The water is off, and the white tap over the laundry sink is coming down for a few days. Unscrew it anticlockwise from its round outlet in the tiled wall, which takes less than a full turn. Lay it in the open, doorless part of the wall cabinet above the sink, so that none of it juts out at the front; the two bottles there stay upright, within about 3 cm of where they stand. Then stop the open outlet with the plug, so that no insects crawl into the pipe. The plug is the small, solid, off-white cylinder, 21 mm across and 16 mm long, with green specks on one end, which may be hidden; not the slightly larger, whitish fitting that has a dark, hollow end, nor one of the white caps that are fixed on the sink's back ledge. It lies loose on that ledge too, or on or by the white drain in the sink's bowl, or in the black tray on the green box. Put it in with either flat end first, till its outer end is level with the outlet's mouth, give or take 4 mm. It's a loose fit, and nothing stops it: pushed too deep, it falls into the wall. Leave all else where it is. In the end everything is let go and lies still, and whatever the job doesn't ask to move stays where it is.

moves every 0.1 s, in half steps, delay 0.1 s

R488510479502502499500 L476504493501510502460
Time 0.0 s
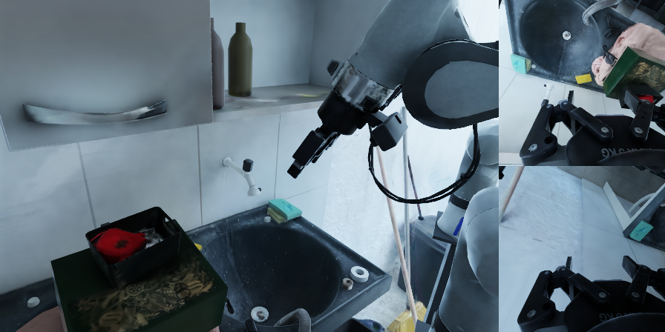C523 R628565542460588527445500417088e744523443 L527562390459587526444498417087e656518318

R478522455505506497500 L451508486504522503460
R459540418510510497500 L410518474508538502460
R451550399513514495500 L390520472509548504460
R443554390513514495500 L379520467510552506464
R443552392513514495500 L381518467508552507474
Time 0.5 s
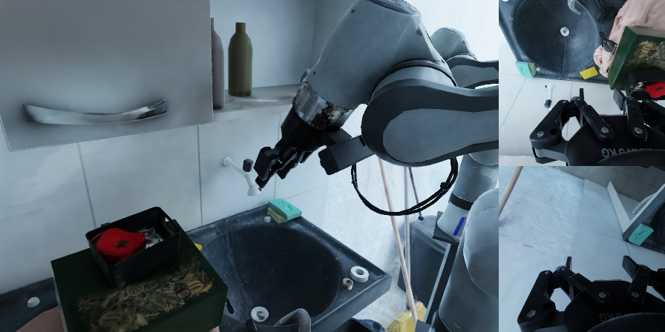C523 R617575520467586539437511423088e744525440 L503567383469584545417499444040e636511313

R441550393512514498500 L384516468510552506485
R441552393514514497500 L383518466510552506495
R431546396516512500500 L381518467509552504500
R424540400516512505500 L381518467509550504500
R413536409519510514483 L385532479497538502500
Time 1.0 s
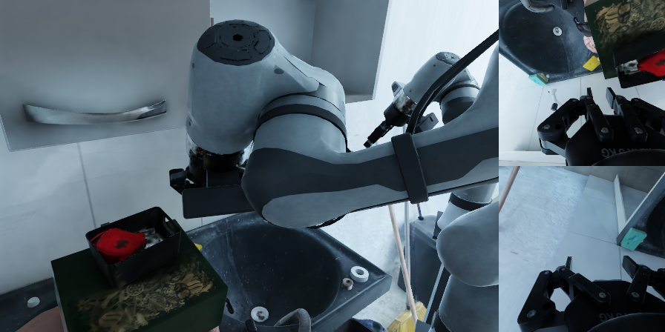C523 R601587493471579553429519432086e736524434 L474572375488579561401496485030e602506311

R408534416523510517483 L390548488484526500500
R398526424527508524486 L422552507473504497500
R390520426527506528500 L449548515470488496500
R384514434530502534500 L475538509475486500500
R383510441532502537500 L482530505482490501500
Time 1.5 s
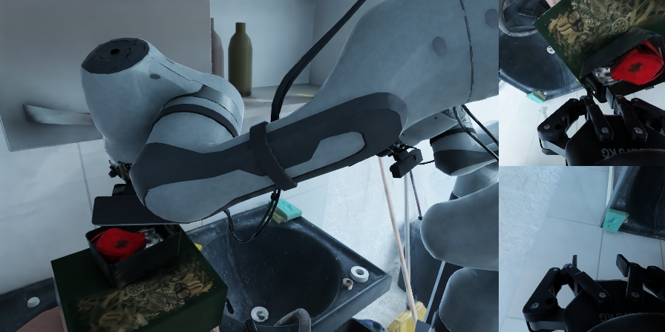C523 R577592475458559569422516439071e719531419 L460583377490589544401495487030e582505319

R381506442533502539500 L489514501493494499500
R380506441533502539500 L494506497
R382504440533502539500 L498500497
R381504438533502539500
R400504448528502535500
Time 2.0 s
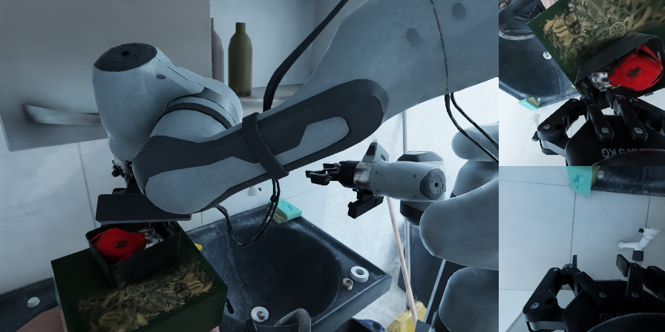C523 R544594459444514582418503443071e698564401 L458585377489590541401495485030e581503323

R416504455523502529500
R444500469513500520500e448536501
R459498475510500513500e458502503
R483496489505500504500
R494498497
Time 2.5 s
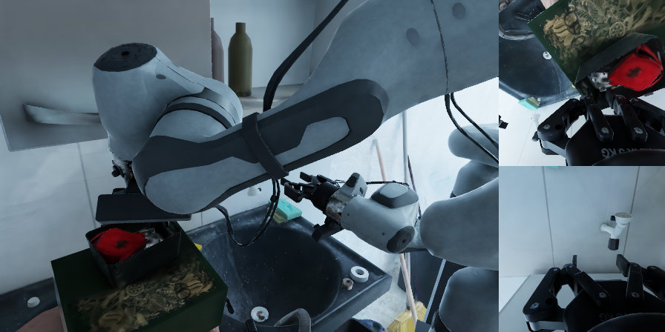C523 R532593453443498582418498443071e687580399 L458585377489590541401495485030e581503323

R503504501
hold
hold
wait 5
R479504500500500500478
R460508502500500500478
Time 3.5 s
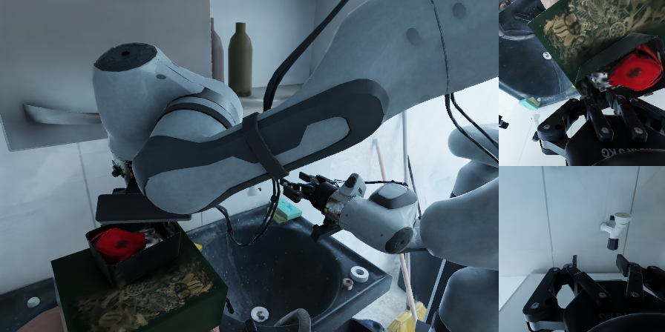C523 R531594452443498582418499443062e681579400 L459585377489591541401495485030e581503323

R424518503498500501482
R403522506498502501492e394482520
R401520516e391474526
R409512525
R433504540
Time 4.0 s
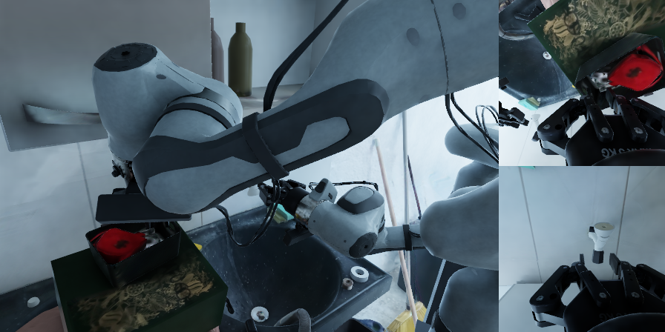C523 R511598457444498583417498444049e666578404 L459585377489591541401495485030e581503323

R447506545
R463498545e458478519
R468492538e462466519
R478494526
R483496519
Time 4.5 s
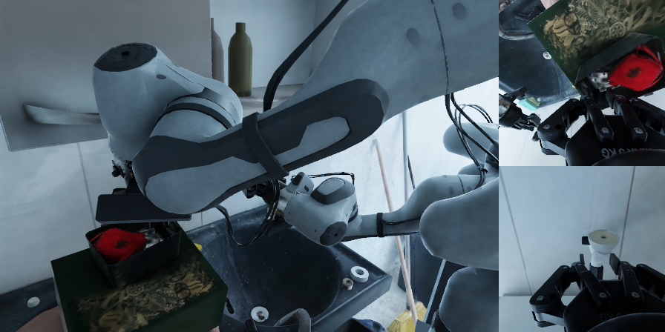C523 R501599468444498583417498444049e654575409 L459585377489591541401495485030e581503323

R492502507
R496498500e491478505
R496496497501500502460e491468505
R498496501500500500460
R497496502500500500460
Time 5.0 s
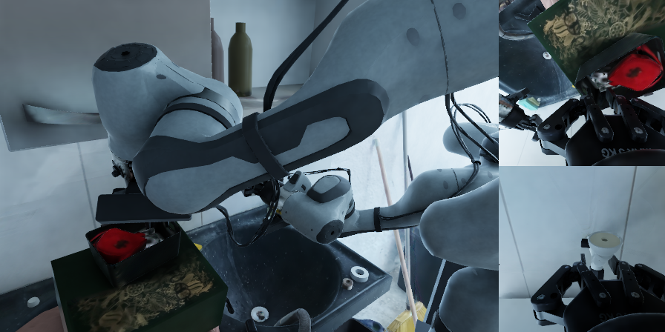C523 R501599468444498583417498444030e652572410 L459585377489591541401495485030e581503323

R498500501500500500466
R497498499501500502476
R499496498500500500479
R500496500500500500479
R500498500509500488479
R500498500517500477490
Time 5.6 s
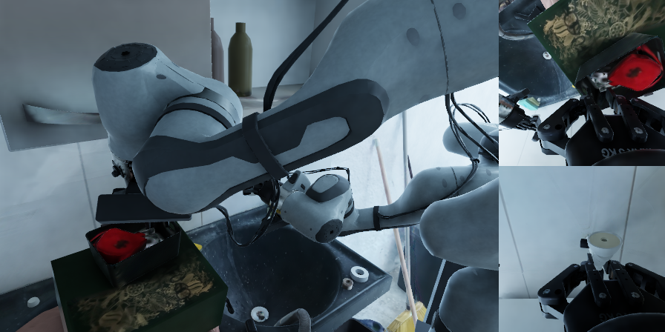C523 R500599468443497582418505444022e651571410 L459585377489591541401495485030e581503323

R500500500523502467490
R500500500526502460490
R500500500529502457490
R501500502529502454490e493468508
R501500502531502453490
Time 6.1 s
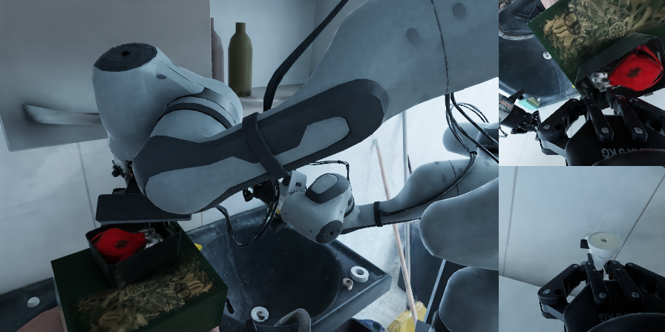C523 R500599468443497582428550452022e650566411 L459585377489591541401495485030e581503323

R501500502531502453490
R501500502531502453490
R501500502533504452490
R502498499534504449490
R502498499535502451490
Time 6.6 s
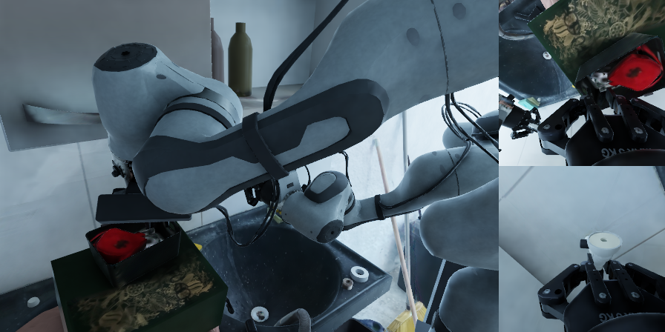C523 R500599468443498582460588475022e649560413 L459585377489591541401495485030e581503323

R503498498534502449490
R503498498535502448490
R503498496534502447490e499490503
R503498496537502447490e501494502
R503500496537502447490
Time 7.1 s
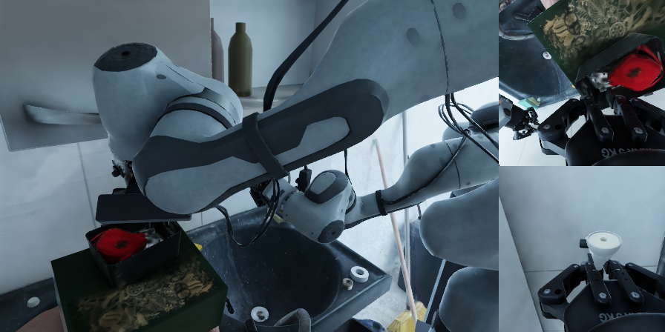C523 R501600467443497582508599508022e648556415 L459585377489591541401495485030e581503323

R504498495537502447490
R501496497534502449490
R501496497531502453490
R503498494521502468490
R507498487513502482490
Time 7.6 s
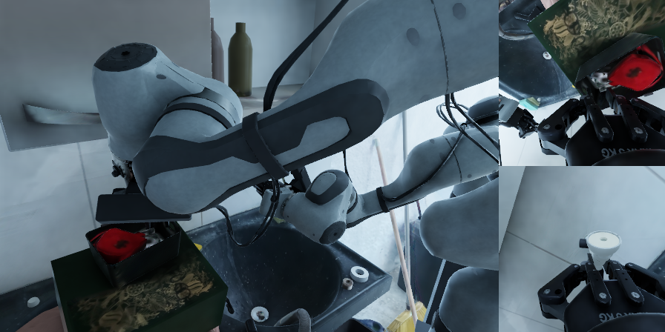C523 R502599466444498583543585532022e648554415 L459585377489591541401495485030e581503323

R506498490506500490490e508504493
R503500496e506506494
hold
hold
hold
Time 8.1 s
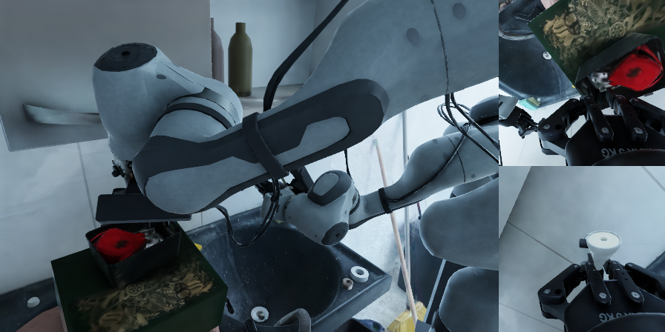C523 R502599465443498582546583533022e652550414 L459585377489591541401495485030e581503323

hold
R514494488490498506490
R529490475479494512490
R556478453462490519490
R574474443454488523490
R577472441450488525490
R575472445450488525490
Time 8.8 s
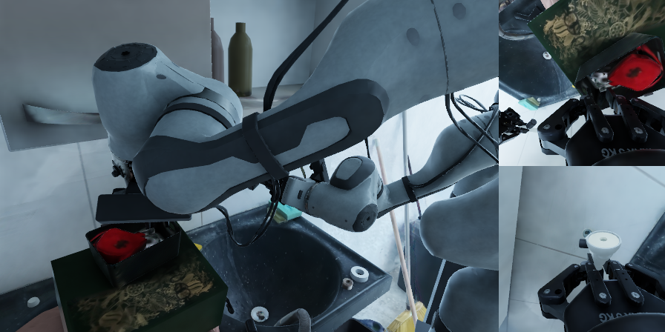C523 R516593451434515574525597502022e666538414 L459585377489591541401495485030e581503323

R569472451448490522490
R570470452447492520490e590440514
R566466454445494517490e584440524
R563464453445494517490
R562464459445498512490
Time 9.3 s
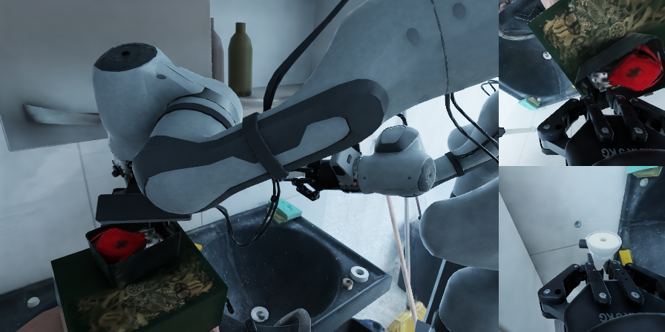C523 R532584438426536557509589455022e687521420 L459585377489591541401495485030e581503323

R559460465444498510490
R556460465443498509490
R559460465442498507490
R559456467444498506490
R558448468445498508490
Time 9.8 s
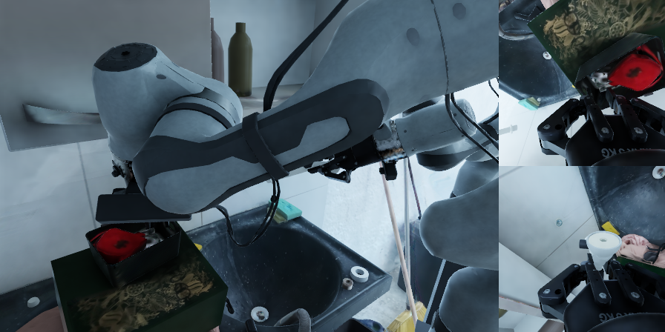C523 R544574429422552534503559419022e701508434 L459585377489591541401495485030e581503323

R562434475445494512490
R568424478445490517490
R568402494454486521490
R563388506464486527490
R555380520477484529490
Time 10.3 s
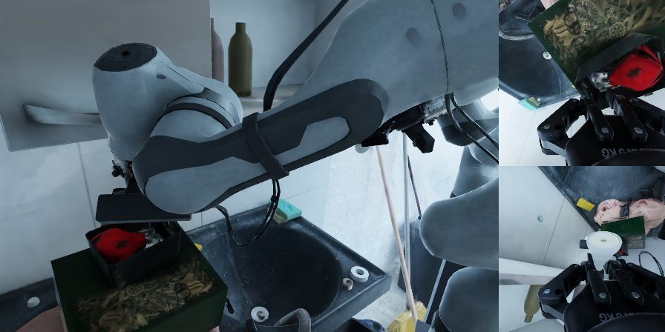C523 R559550425411546504505518402022e720503451 L459585377489591541401495485030e581503323

R548384528487482530490
R540384539491484530490
R534382541491486530490
R497410565491508521490
R463436589492526514490
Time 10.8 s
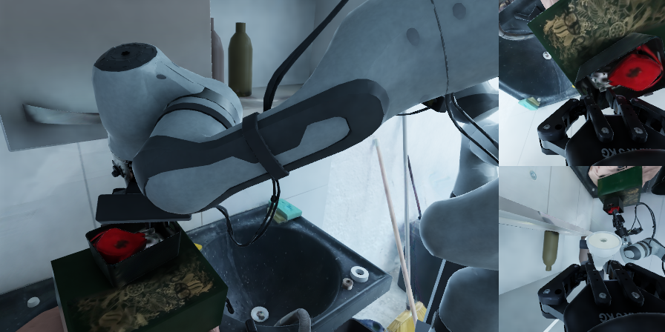C523 R566519439402521495507509401022e730507454 L459585377489591541401495485030e581503323

R425470599493544504490
R413488594492550498490
R407504593490552494490
R407496593491552496490
R410506593493550495490
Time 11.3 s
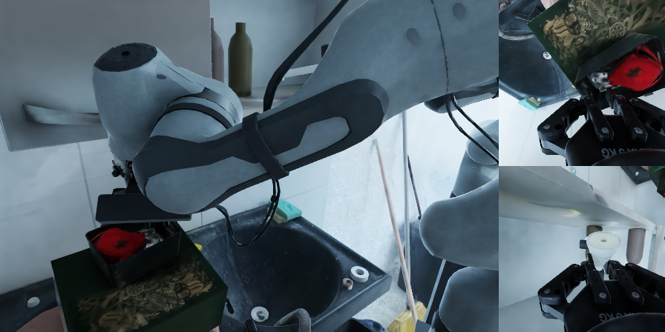C523 R545517466410524537463502407022e715510436 L459585377489591541401495485030e581503323

R414516584492548493490
R449530544494526497490e426520457
R479540512497508499490e466522468
R503538494
R506528499
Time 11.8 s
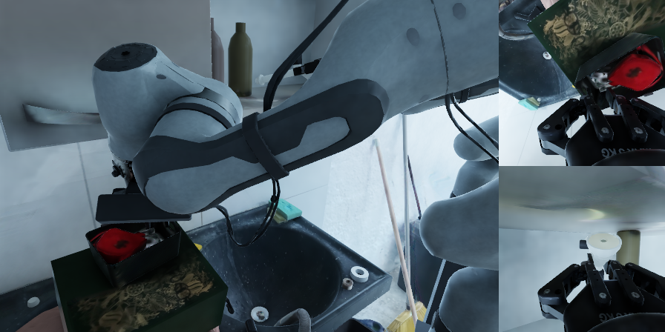C523 R536525474418528550448500415022e700513427 L459585377489591541401495485030e581503323

R497508499
R497504502
hold
hold
hold
R500502500500500500532 L522482502506502490506
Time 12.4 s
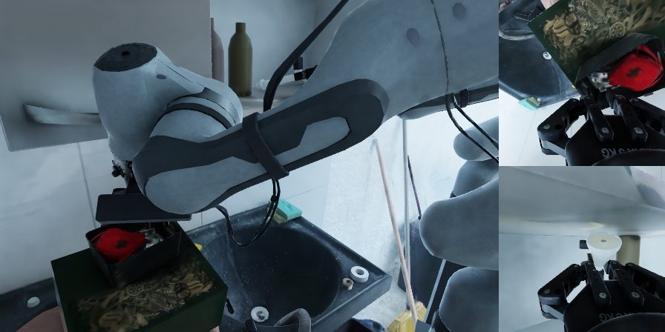C523 R536526474418528550448500415022e700514425 L459584377490590542401496485030e581504321

R500502500500500500532 L543466504513504482506
R500500500500500500531 L585450510525508466505
R500502500500500500522 L614452519531510457500
R523492487500500500512 L629478531528512455500
R543484474 L626500533519510460500
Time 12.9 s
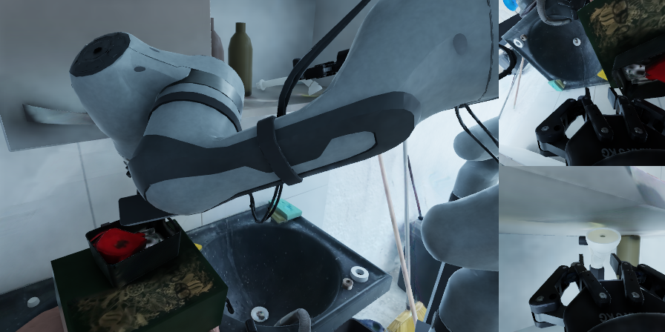C523 R538524472418527550448499414054e707516426 L484576382522578559405531495036e584506315

R583476452500498500500 L621534545508510466500
R606476439500494500500 L612552545500510470500
R620490436501478502500 L597576547492510477500
R620506440502464503500 L584586549489510483500
R617524451502458503500 L567600550481508490500
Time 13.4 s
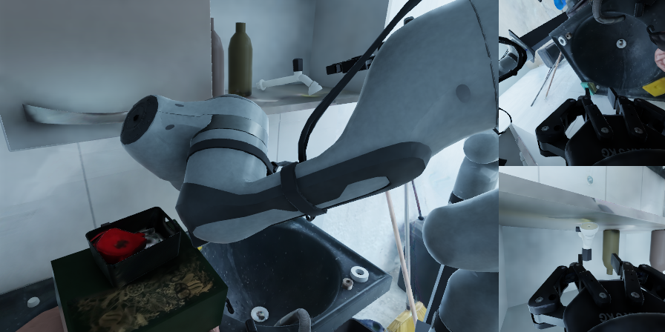C523 R561520457411525538461500408054e729520434 L509591392543572554414551502036e585506314

R618528457501460502500 L558608550478508494500
R617544481498470488500 L542614550475508500500
R616560507495476475500 L536618549473508501500
R603576534493488463500 L526622547472508504500
R595578548492494461500 L519622551473508506500
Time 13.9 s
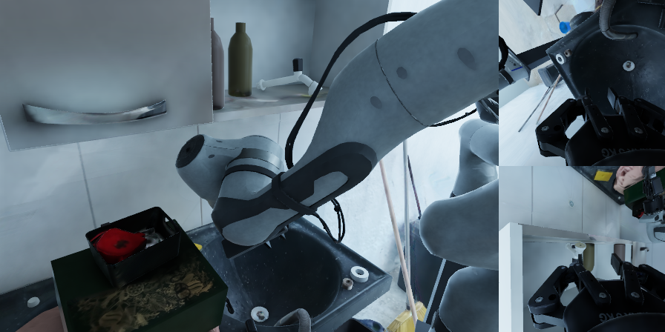C523 R589533455408538514485500401054e757528464 L522620405548582532414552497036e576505326

R587580562495502457500 L509624550474506510500
R583578564493500458500 L506626547472506511500
R580576570492504456535 L498626549473506513500
R578568578490506457535 L491626550473506513500
R568558590491510459531 L481624549475504516500
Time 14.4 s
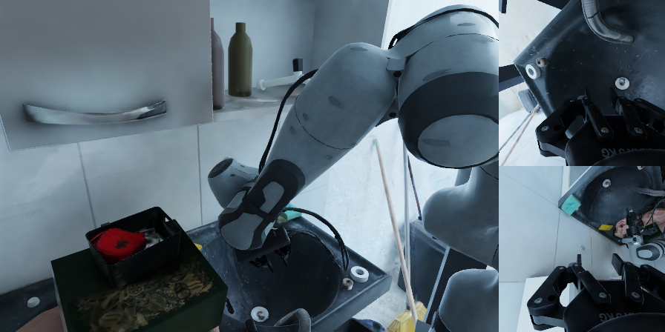C523 R610553473430570514480499402067e768541483 L524651419541591509409541491036e556514343

R563550598490514462522 L478624547473506517500
R550540591493514467512 L473622550474506519500
R542532575494512473500 L468620550475504521500
R525522550496506480500 L462620551477504524500
R518518536497504486500 L460620547479504523500
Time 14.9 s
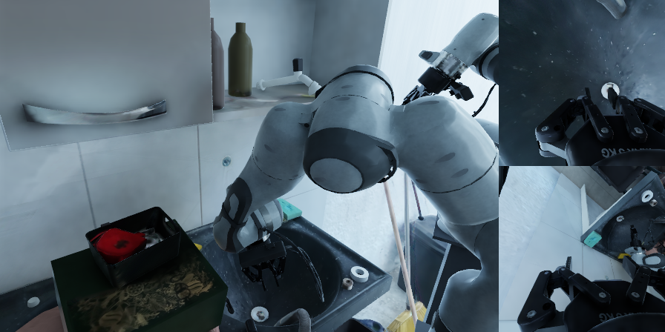C523 R622562494452587515469500405088e768543480 L520683431525596487403523488036e539534364

R509510516498502492500 L460602543483504519500e468598566
R505506504 L463584532486502517500e474592540
L469554510491500512500
L480540504495500507500
R501502497 L490516503e493524499
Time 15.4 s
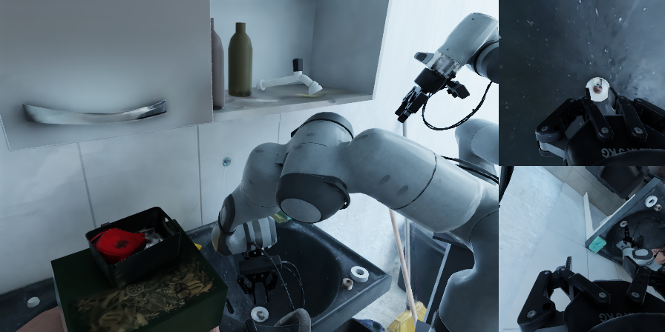C523 R623563496455588515467500406088e768541478 L514703438513596476401511488036e533553376

L490502503e493516492
L493496495
L492496493
hold
hold
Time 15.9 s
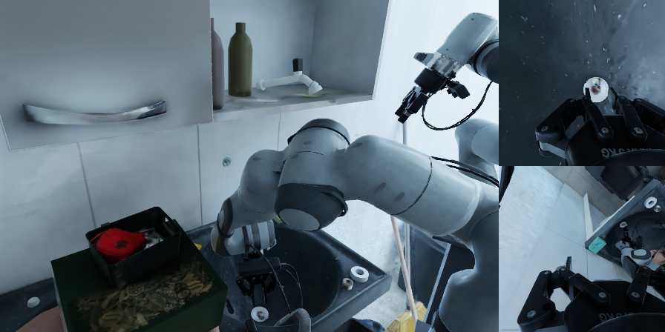C523 R623563496456588515468500405088e768541479 L514704439512596476401510489036e532555376

L496498497
L497500495
hold
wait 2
L501512497504500503500
L503526496507498505500
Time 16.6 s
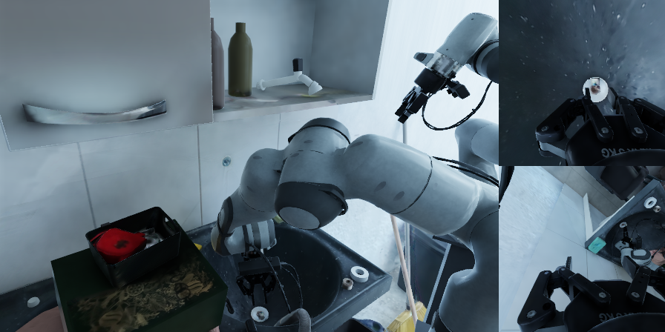C523 R623563496456588515468500405088e768541479 L513704439511597477401509488036e531557374

L505540493507496505500e484536468
L507546492506496503500e480550461
L500538496
L497528495
L500514504
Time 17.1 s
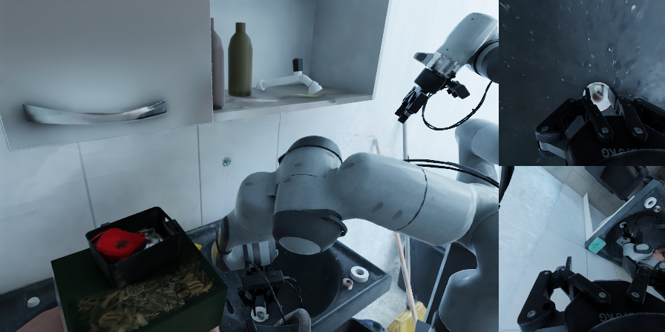C523 R623563496456588515468500405088e768541479 L514713436510598481401508486036e529564370

L500510504e494524485
L500508500e492528473
L498506497
L497502499501500502464
L500498504499502503464
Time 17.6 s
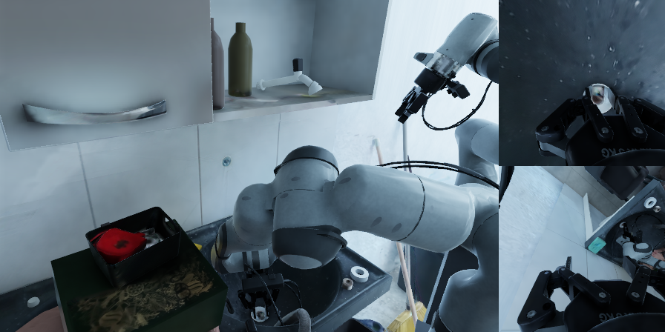C523 R623563496456588515468500405088e768541479 L514715436510598481401507487033e528567367

L500498504499500503468e498506497
L499500498500500500478e497506490
L499502498502500499481
L503502501500500500481
L502500503500500500481
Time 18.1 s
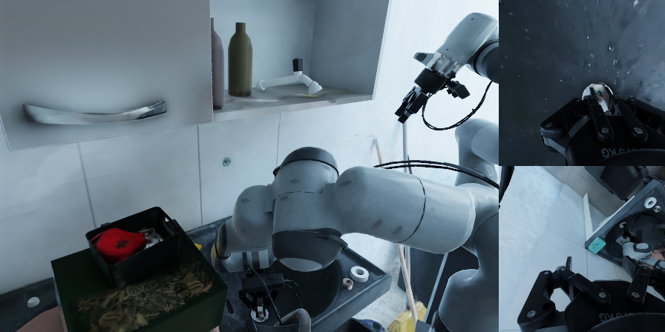C523 R623563496456588515468500405088e768541479 L515714437509598481401507487020e528567367

hold
hold
hold
hold
hold
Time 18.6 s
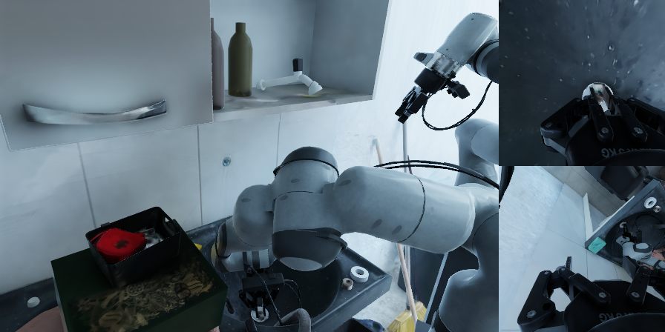C523 R623563496456588515468500405088e768541479 L515714437509598481401507487020e528567366

hold
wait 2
L502472499503502501490
L503446496507504501490
L507398484514510501490
L512372473518516499490
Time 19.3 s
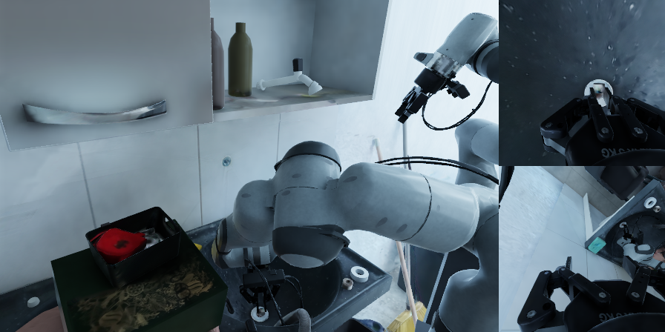C523 R623563496456588515468500405088e768541479 L515705437508599486401507491020e530560360

L519360464521520497490e525398388
L519364464520522496490e536412384
L518370463525522495490
L516372459525522495490
L514370456529520498490
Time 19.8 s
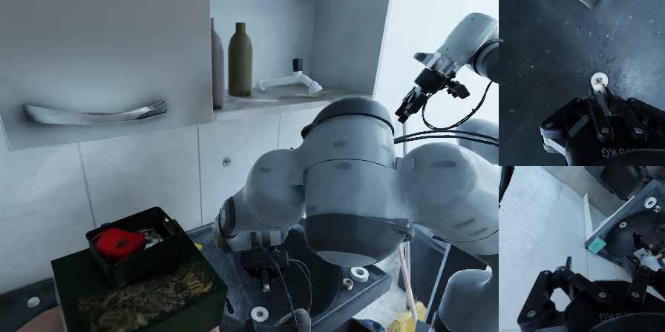C523 R623563496456588515468500405088e768541479 L518667428510599508401508515020e542538330

L512370452530520497490
L509374447535520497490
L506376442537518496490
L502378442540516498490
L499382441542514497490
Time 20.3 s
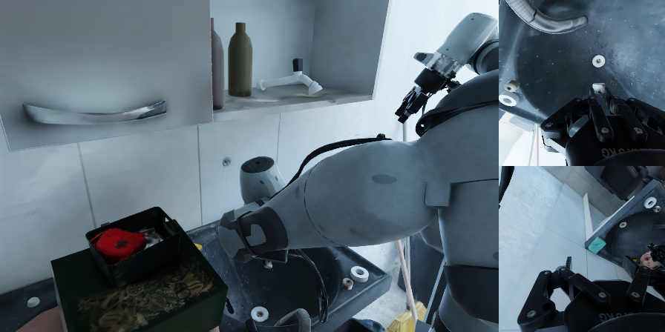C523 R623563496456588515468500405088e768541479 L518637416513593535405502531020e564534301

L491386434545510498490
L486390430546508497490
L477398426549502498490
L469404423551498497490
L454418418553492496490
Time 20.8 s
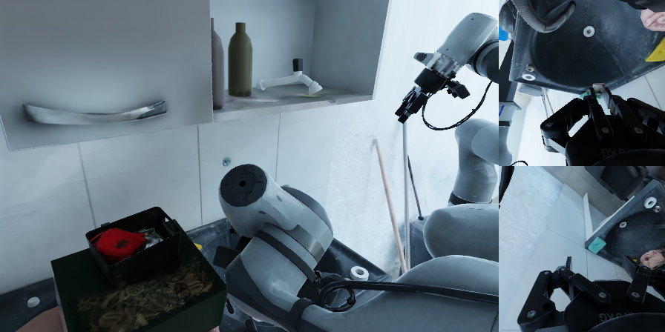C523 R623563496456588515468500405088e768541479 L510607395513566574405486529020e595558276

L448426414552488494490
L436446410549478493490e554550491
L431458408548472492490e546528497
L421482407543464490490
L416494410540462489490
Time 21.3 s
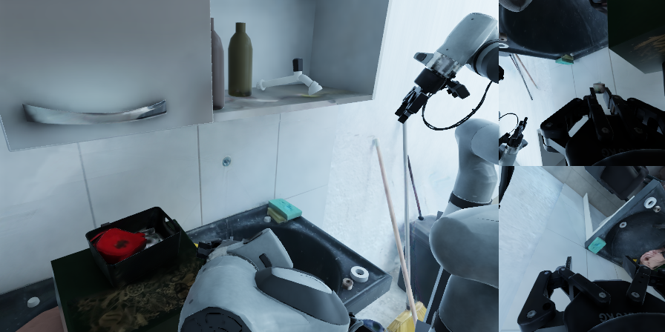C523 R623563496456588515468500405088e768541479 L493594372496532595401485500020e608573272

L422516433533464489490e510526501
L436526451524470489490e502498499
L459528475512480493490
L474526489510488497490
L489524504508496498490e491498500
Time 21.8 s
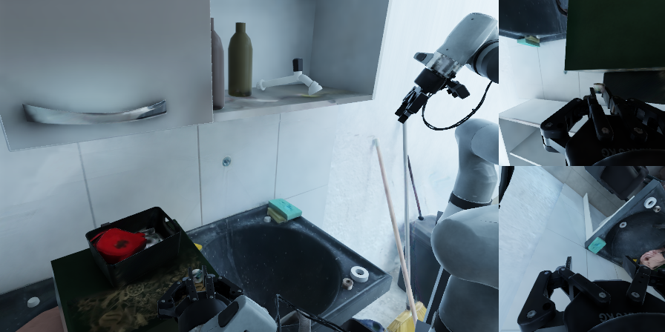C523 R623563496456588515468500405088e768541479 L478600360473512596404494474020e612578272

L494512506e493484499
hold
hold
L502504503
L502504503
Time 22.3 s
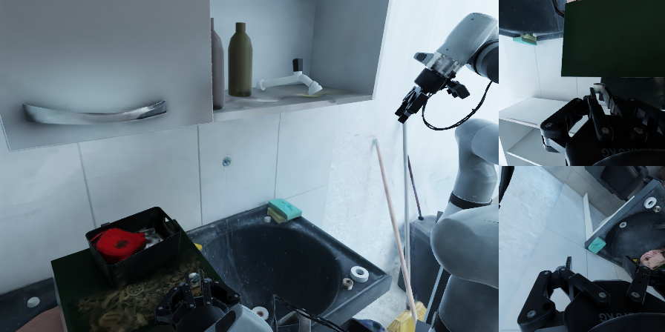C523 R623563496456588515468500405088e768541479 L478601360473512596404495474020e611578272

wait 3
L501508502
L501516502
L498518501e493468499
L498514501e490460499
L497506499
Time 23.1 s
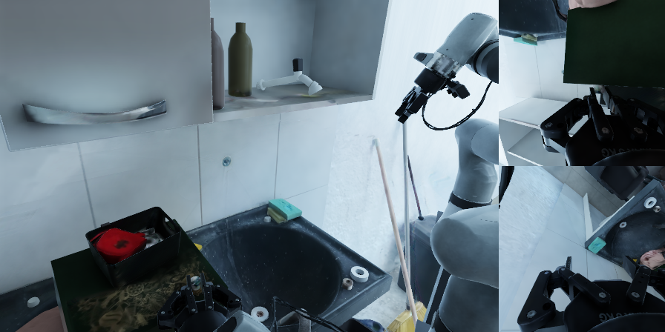C523 R623563496456588515468500405088e768541479 L478604360474512596404495474020e610576272

L498502501
L497504499502498499514e496484500
L500504500500498500514e496474500
L500502500498500501514
L500500500500500500507
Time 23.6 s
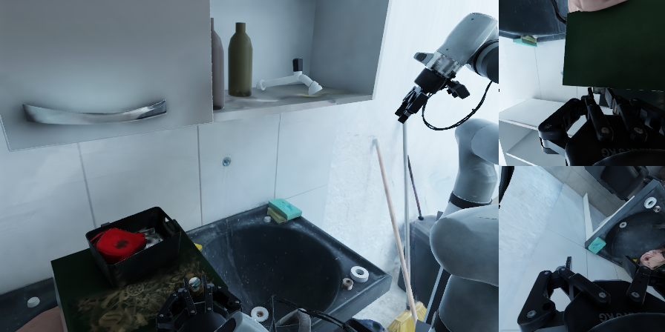C523 R623563496456588515468500405088e768541479 L478604360473513595404495474034e608566272

L499498498489498497500
L502498499477498495500e496424509
L502488499457498488500e490360524
L503486501446498484500
L500492500440496483500
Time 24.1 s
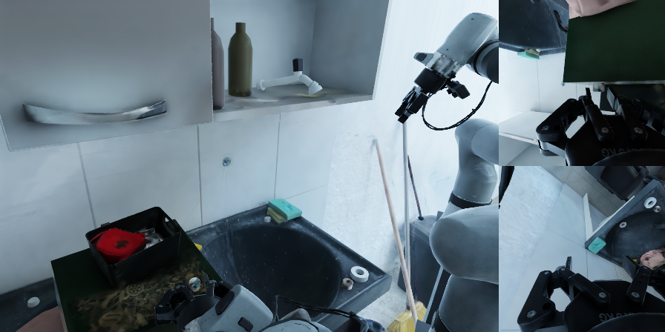C523 R623563496456588515468500405088e768541479 L478602360474544586404494474034e606545280

L503496501443496484500
L503500498443496484500
L502498499443496484500
L502500499451498486500
L503500498459498488500
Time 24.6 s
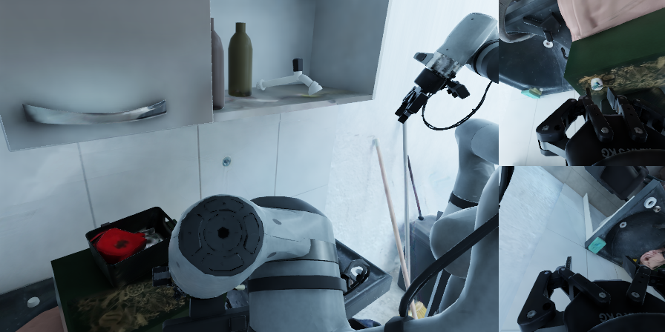C523 R623563496456588515468500405088e768541479 L477602360480581555404494474034e602515298

L504500495473498492500
L505500497480498493500
L503500501491500496500
hold
hold
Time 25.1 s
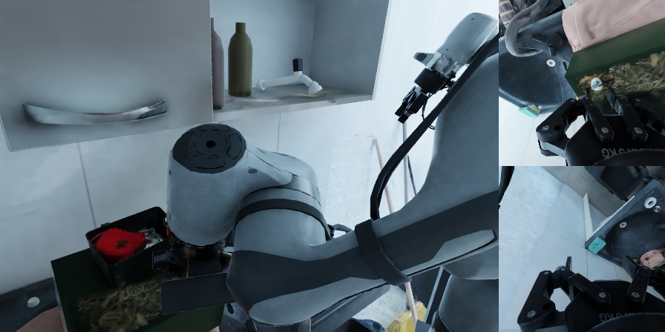C523 R623563496456588515468500405088e768541479 L478601359483588545404495473034e600507308

L503504501
L503504501
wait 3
L499504503
L498508505
L497512506
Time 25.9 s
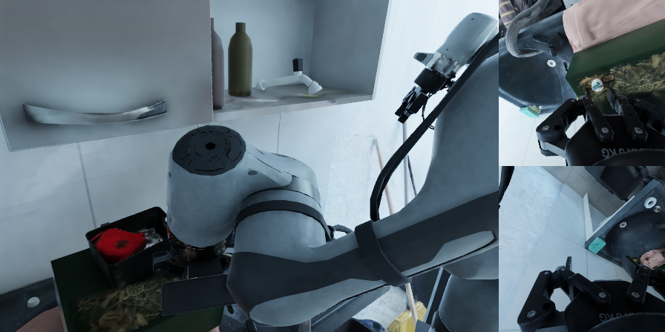C523 R623563496456588515468500405088e768541479 L478603360483588545404495474034e599507308

L496514505
L497510504
L497506504
L497502504
L498502501
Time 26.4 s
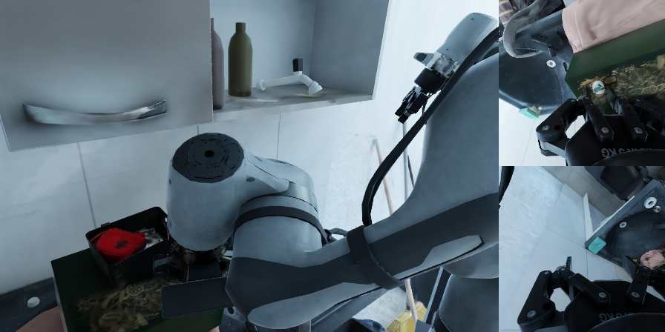C523 R623563496456588515468500405088e768541479 L478604361483588545404495474034e598507308

L497502499500500500466
L499500498500500500466
L500500500500500500469
L500500500500500500480
L500500500500500500481
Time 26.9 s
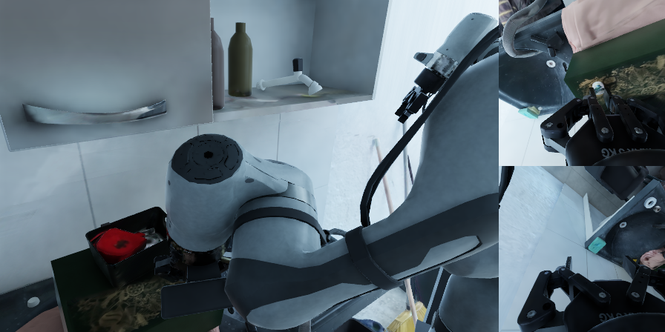C523 R623563496456588515468500405088e768541479 L477605361483588545404495474020e600507307

L500500500500500500481
L514482513503506510481
L527466528506512519490
L554458564515520531490
L569462592520528537490
L566468619524532539490
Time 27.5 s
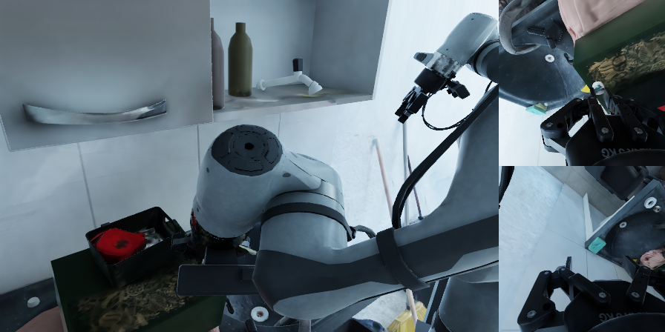C523 R623563496456588515468500405088e768541479 L486597373475579555403478487020e605512301

L553476621522534540490
L533482626522536540490
L524486631524536539490
L514492632525536541490
L509494632525534541490
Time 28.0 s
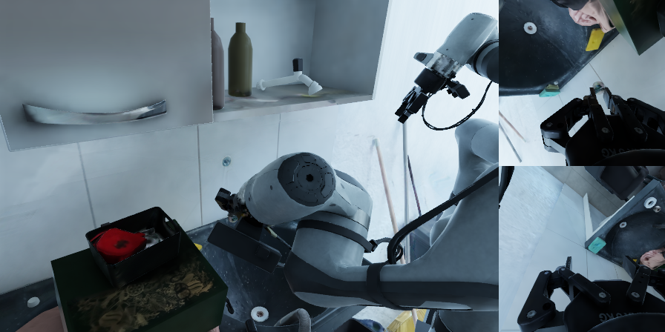C523 R623563496456588515468500405088e768541479 L496592410472553580420441511020e595531288

L502500632523532542490
L496502633522532545490
L490506634519528547490
L488508635519526547490
L487512633517520548490
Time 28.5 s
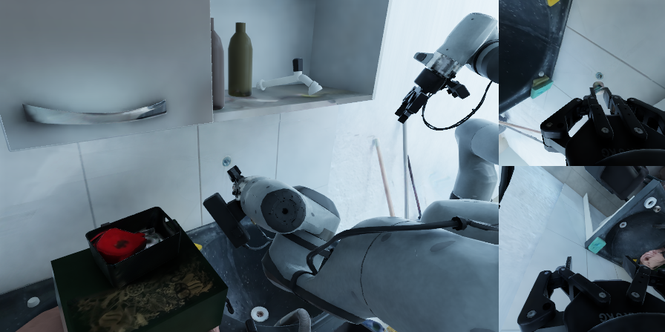C523 R623563496456588515468500405088e768541479 L496593444479527594456412516020e561552294

L486514631517516548490
L488520630514510550490
L490520634514508550490
L488518614512502542490
L488518594509500534490e446554601
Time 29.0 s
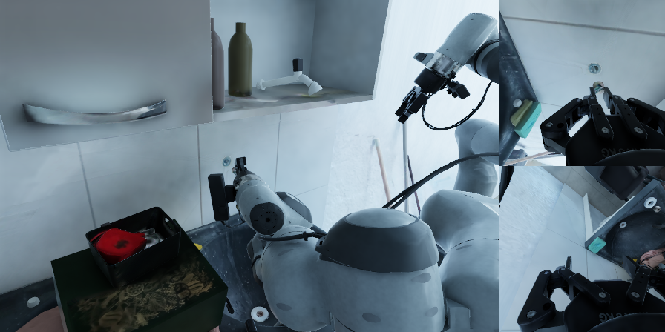C523 R623563496456588515468500405088e768541479 L494598476479508597497400507020e537570315

L488512557506500524490
L487502542504502516490
L489502517501502506490e494518517
L500502504
L504498500
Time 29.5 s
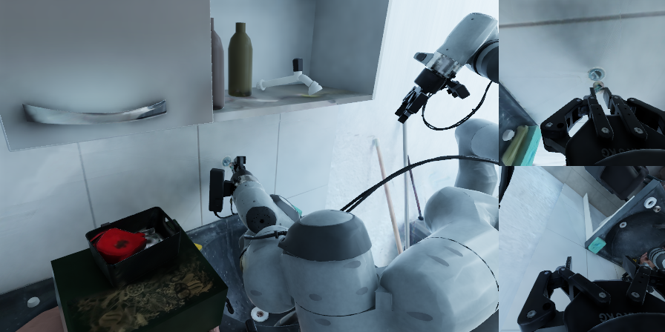C523 R623563496456588515468500405088e768541479 L492599484479504598507400506020e531577327

hold
L504502500
hold
hold
hold
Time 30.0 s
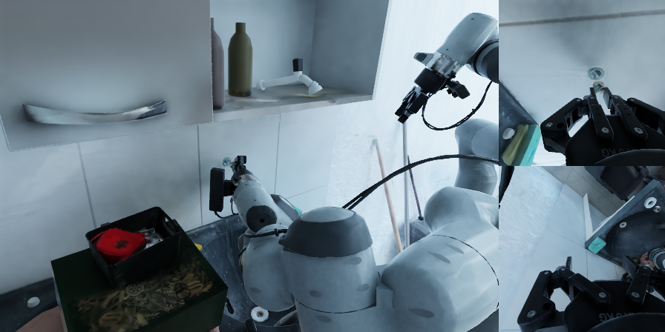C523 R623563496456588515468500405088e768541479 L492599483479504598507400506020e531576327

hold
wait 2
L491500517
L482498530
L477498538
L482498533
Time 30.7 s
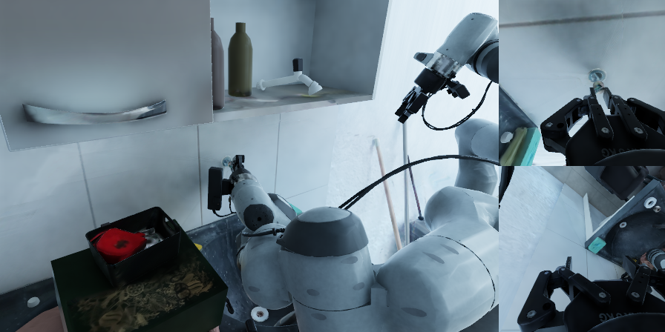C523 R623563496456588515468500405088e768541479 L490599488479504598507400505020e531577329

L486500517
L490500510
L491498509
L493498513
L493498513
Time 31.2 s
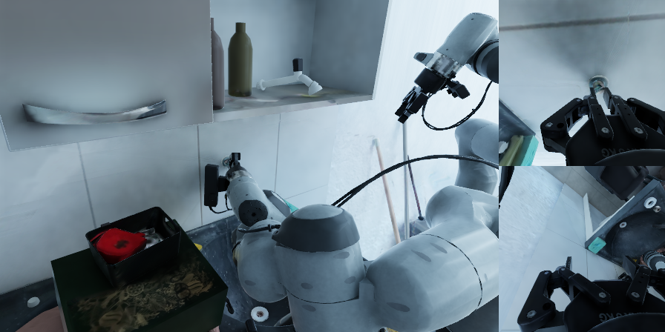C523 R623563496456588515468500405088e768541479 L487599491479504598507400505020e530579333

L492498511
L493498508
L495498507
L497500506
L498500505
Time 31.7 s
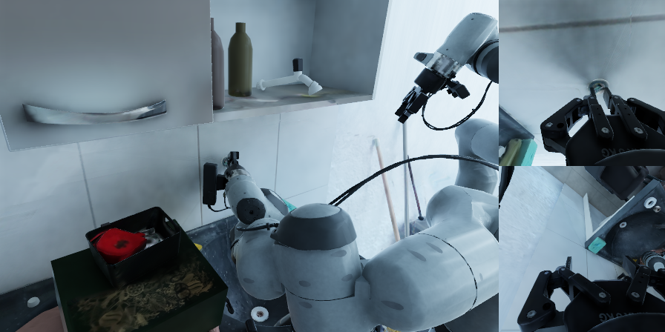C523 R623563496456588515468500405088e768541479 L486599492479504598507400505020e529579335

hold
hold
hold
L498498501500498500514
L498498501500498500508
L503500496500500500508
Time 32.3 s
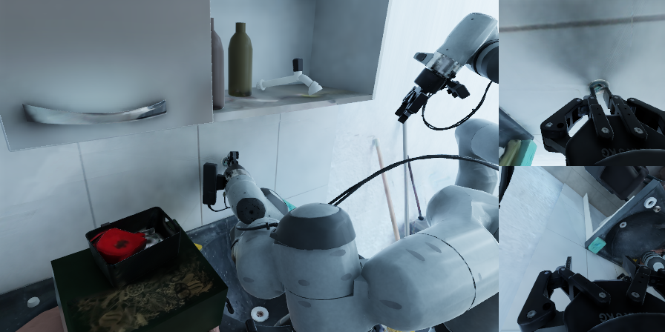C523 R623563496456588515468500405088e768541479 L486599493479504598507400505027e529579335

L509500491
L512500484
L515500482
L510502490
L505500497
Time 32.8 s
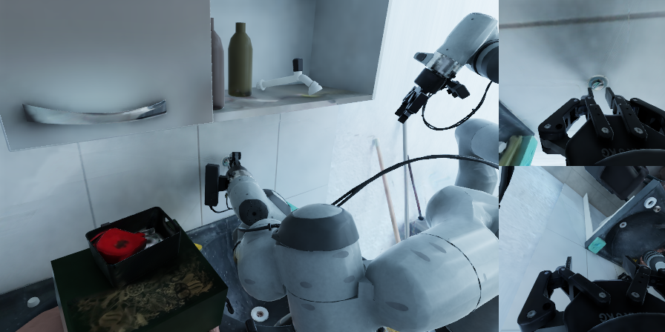C523 R623563496456588515468500405088e768541479 L489599490479504598507400505027e530578333

L500500500501498502484
L499500498501498502484
L496502505500500500486
L492500511
L489498513e495498516
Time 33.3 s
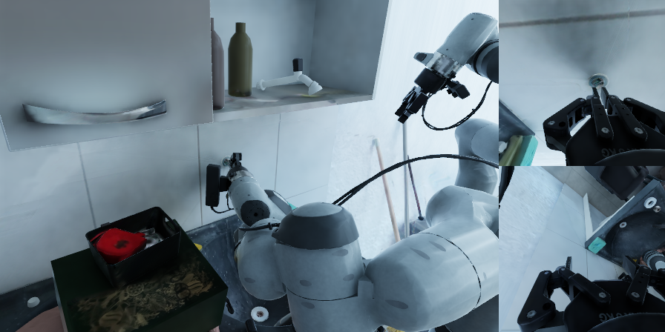C523 R623563496456588515468500405088e768541479 L488599492479504598507400506011e529578334

L493498513
L495502507
L495500503
hold
hold
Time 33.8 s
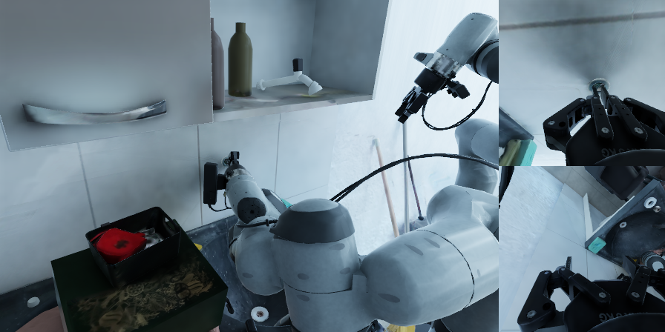C523 R623563496456588515468500405088e768541479 L487599493479504598507400505011e529578334

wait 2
L513500470502498499529
L525500438500498500529
L537502413500500500526
L535500410498502501517
L521500452500502500507
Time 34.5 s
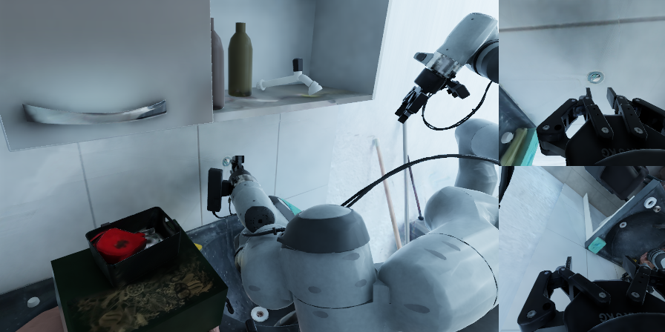C523 R623563496456588515468500405088e768541479 L491598479478503598507400505040e531576327

L512502489
L502500512
L500498509
hold
L503502496
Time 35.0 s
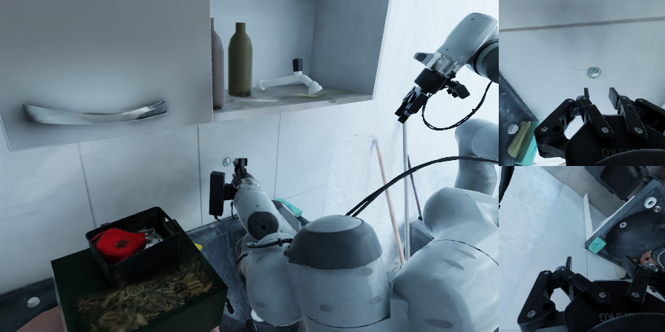C523 R623563496456588515468500405088e768541479 L492598478479503598507400505040e533576322

hold
hold
hold
hold
hold
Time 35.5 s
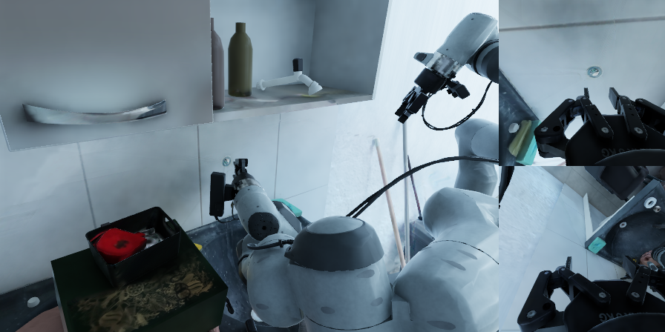C523 R623563496456588515468500405088e768541479 L493599478479503598507400505040e533576321

hold
hold
hold
hold
hold
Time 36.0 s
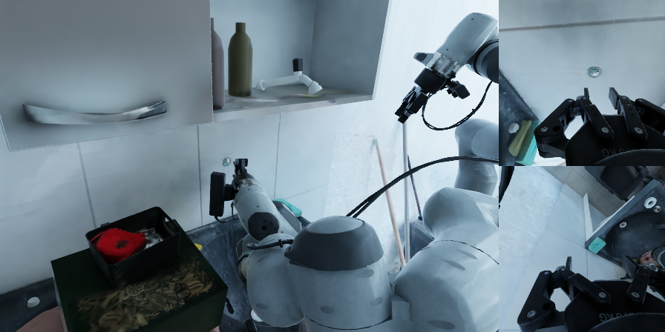C523 R623563496456588515468500405088e768541479 L493599478479503598507400505040e533576321

hold
hold
hold
hold
hold
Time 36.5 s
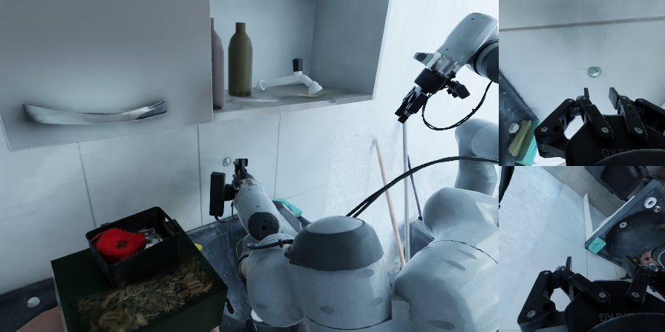C523 R623563496456588515468500405088e768541479 L493599478479503598507400505040e533576321

done
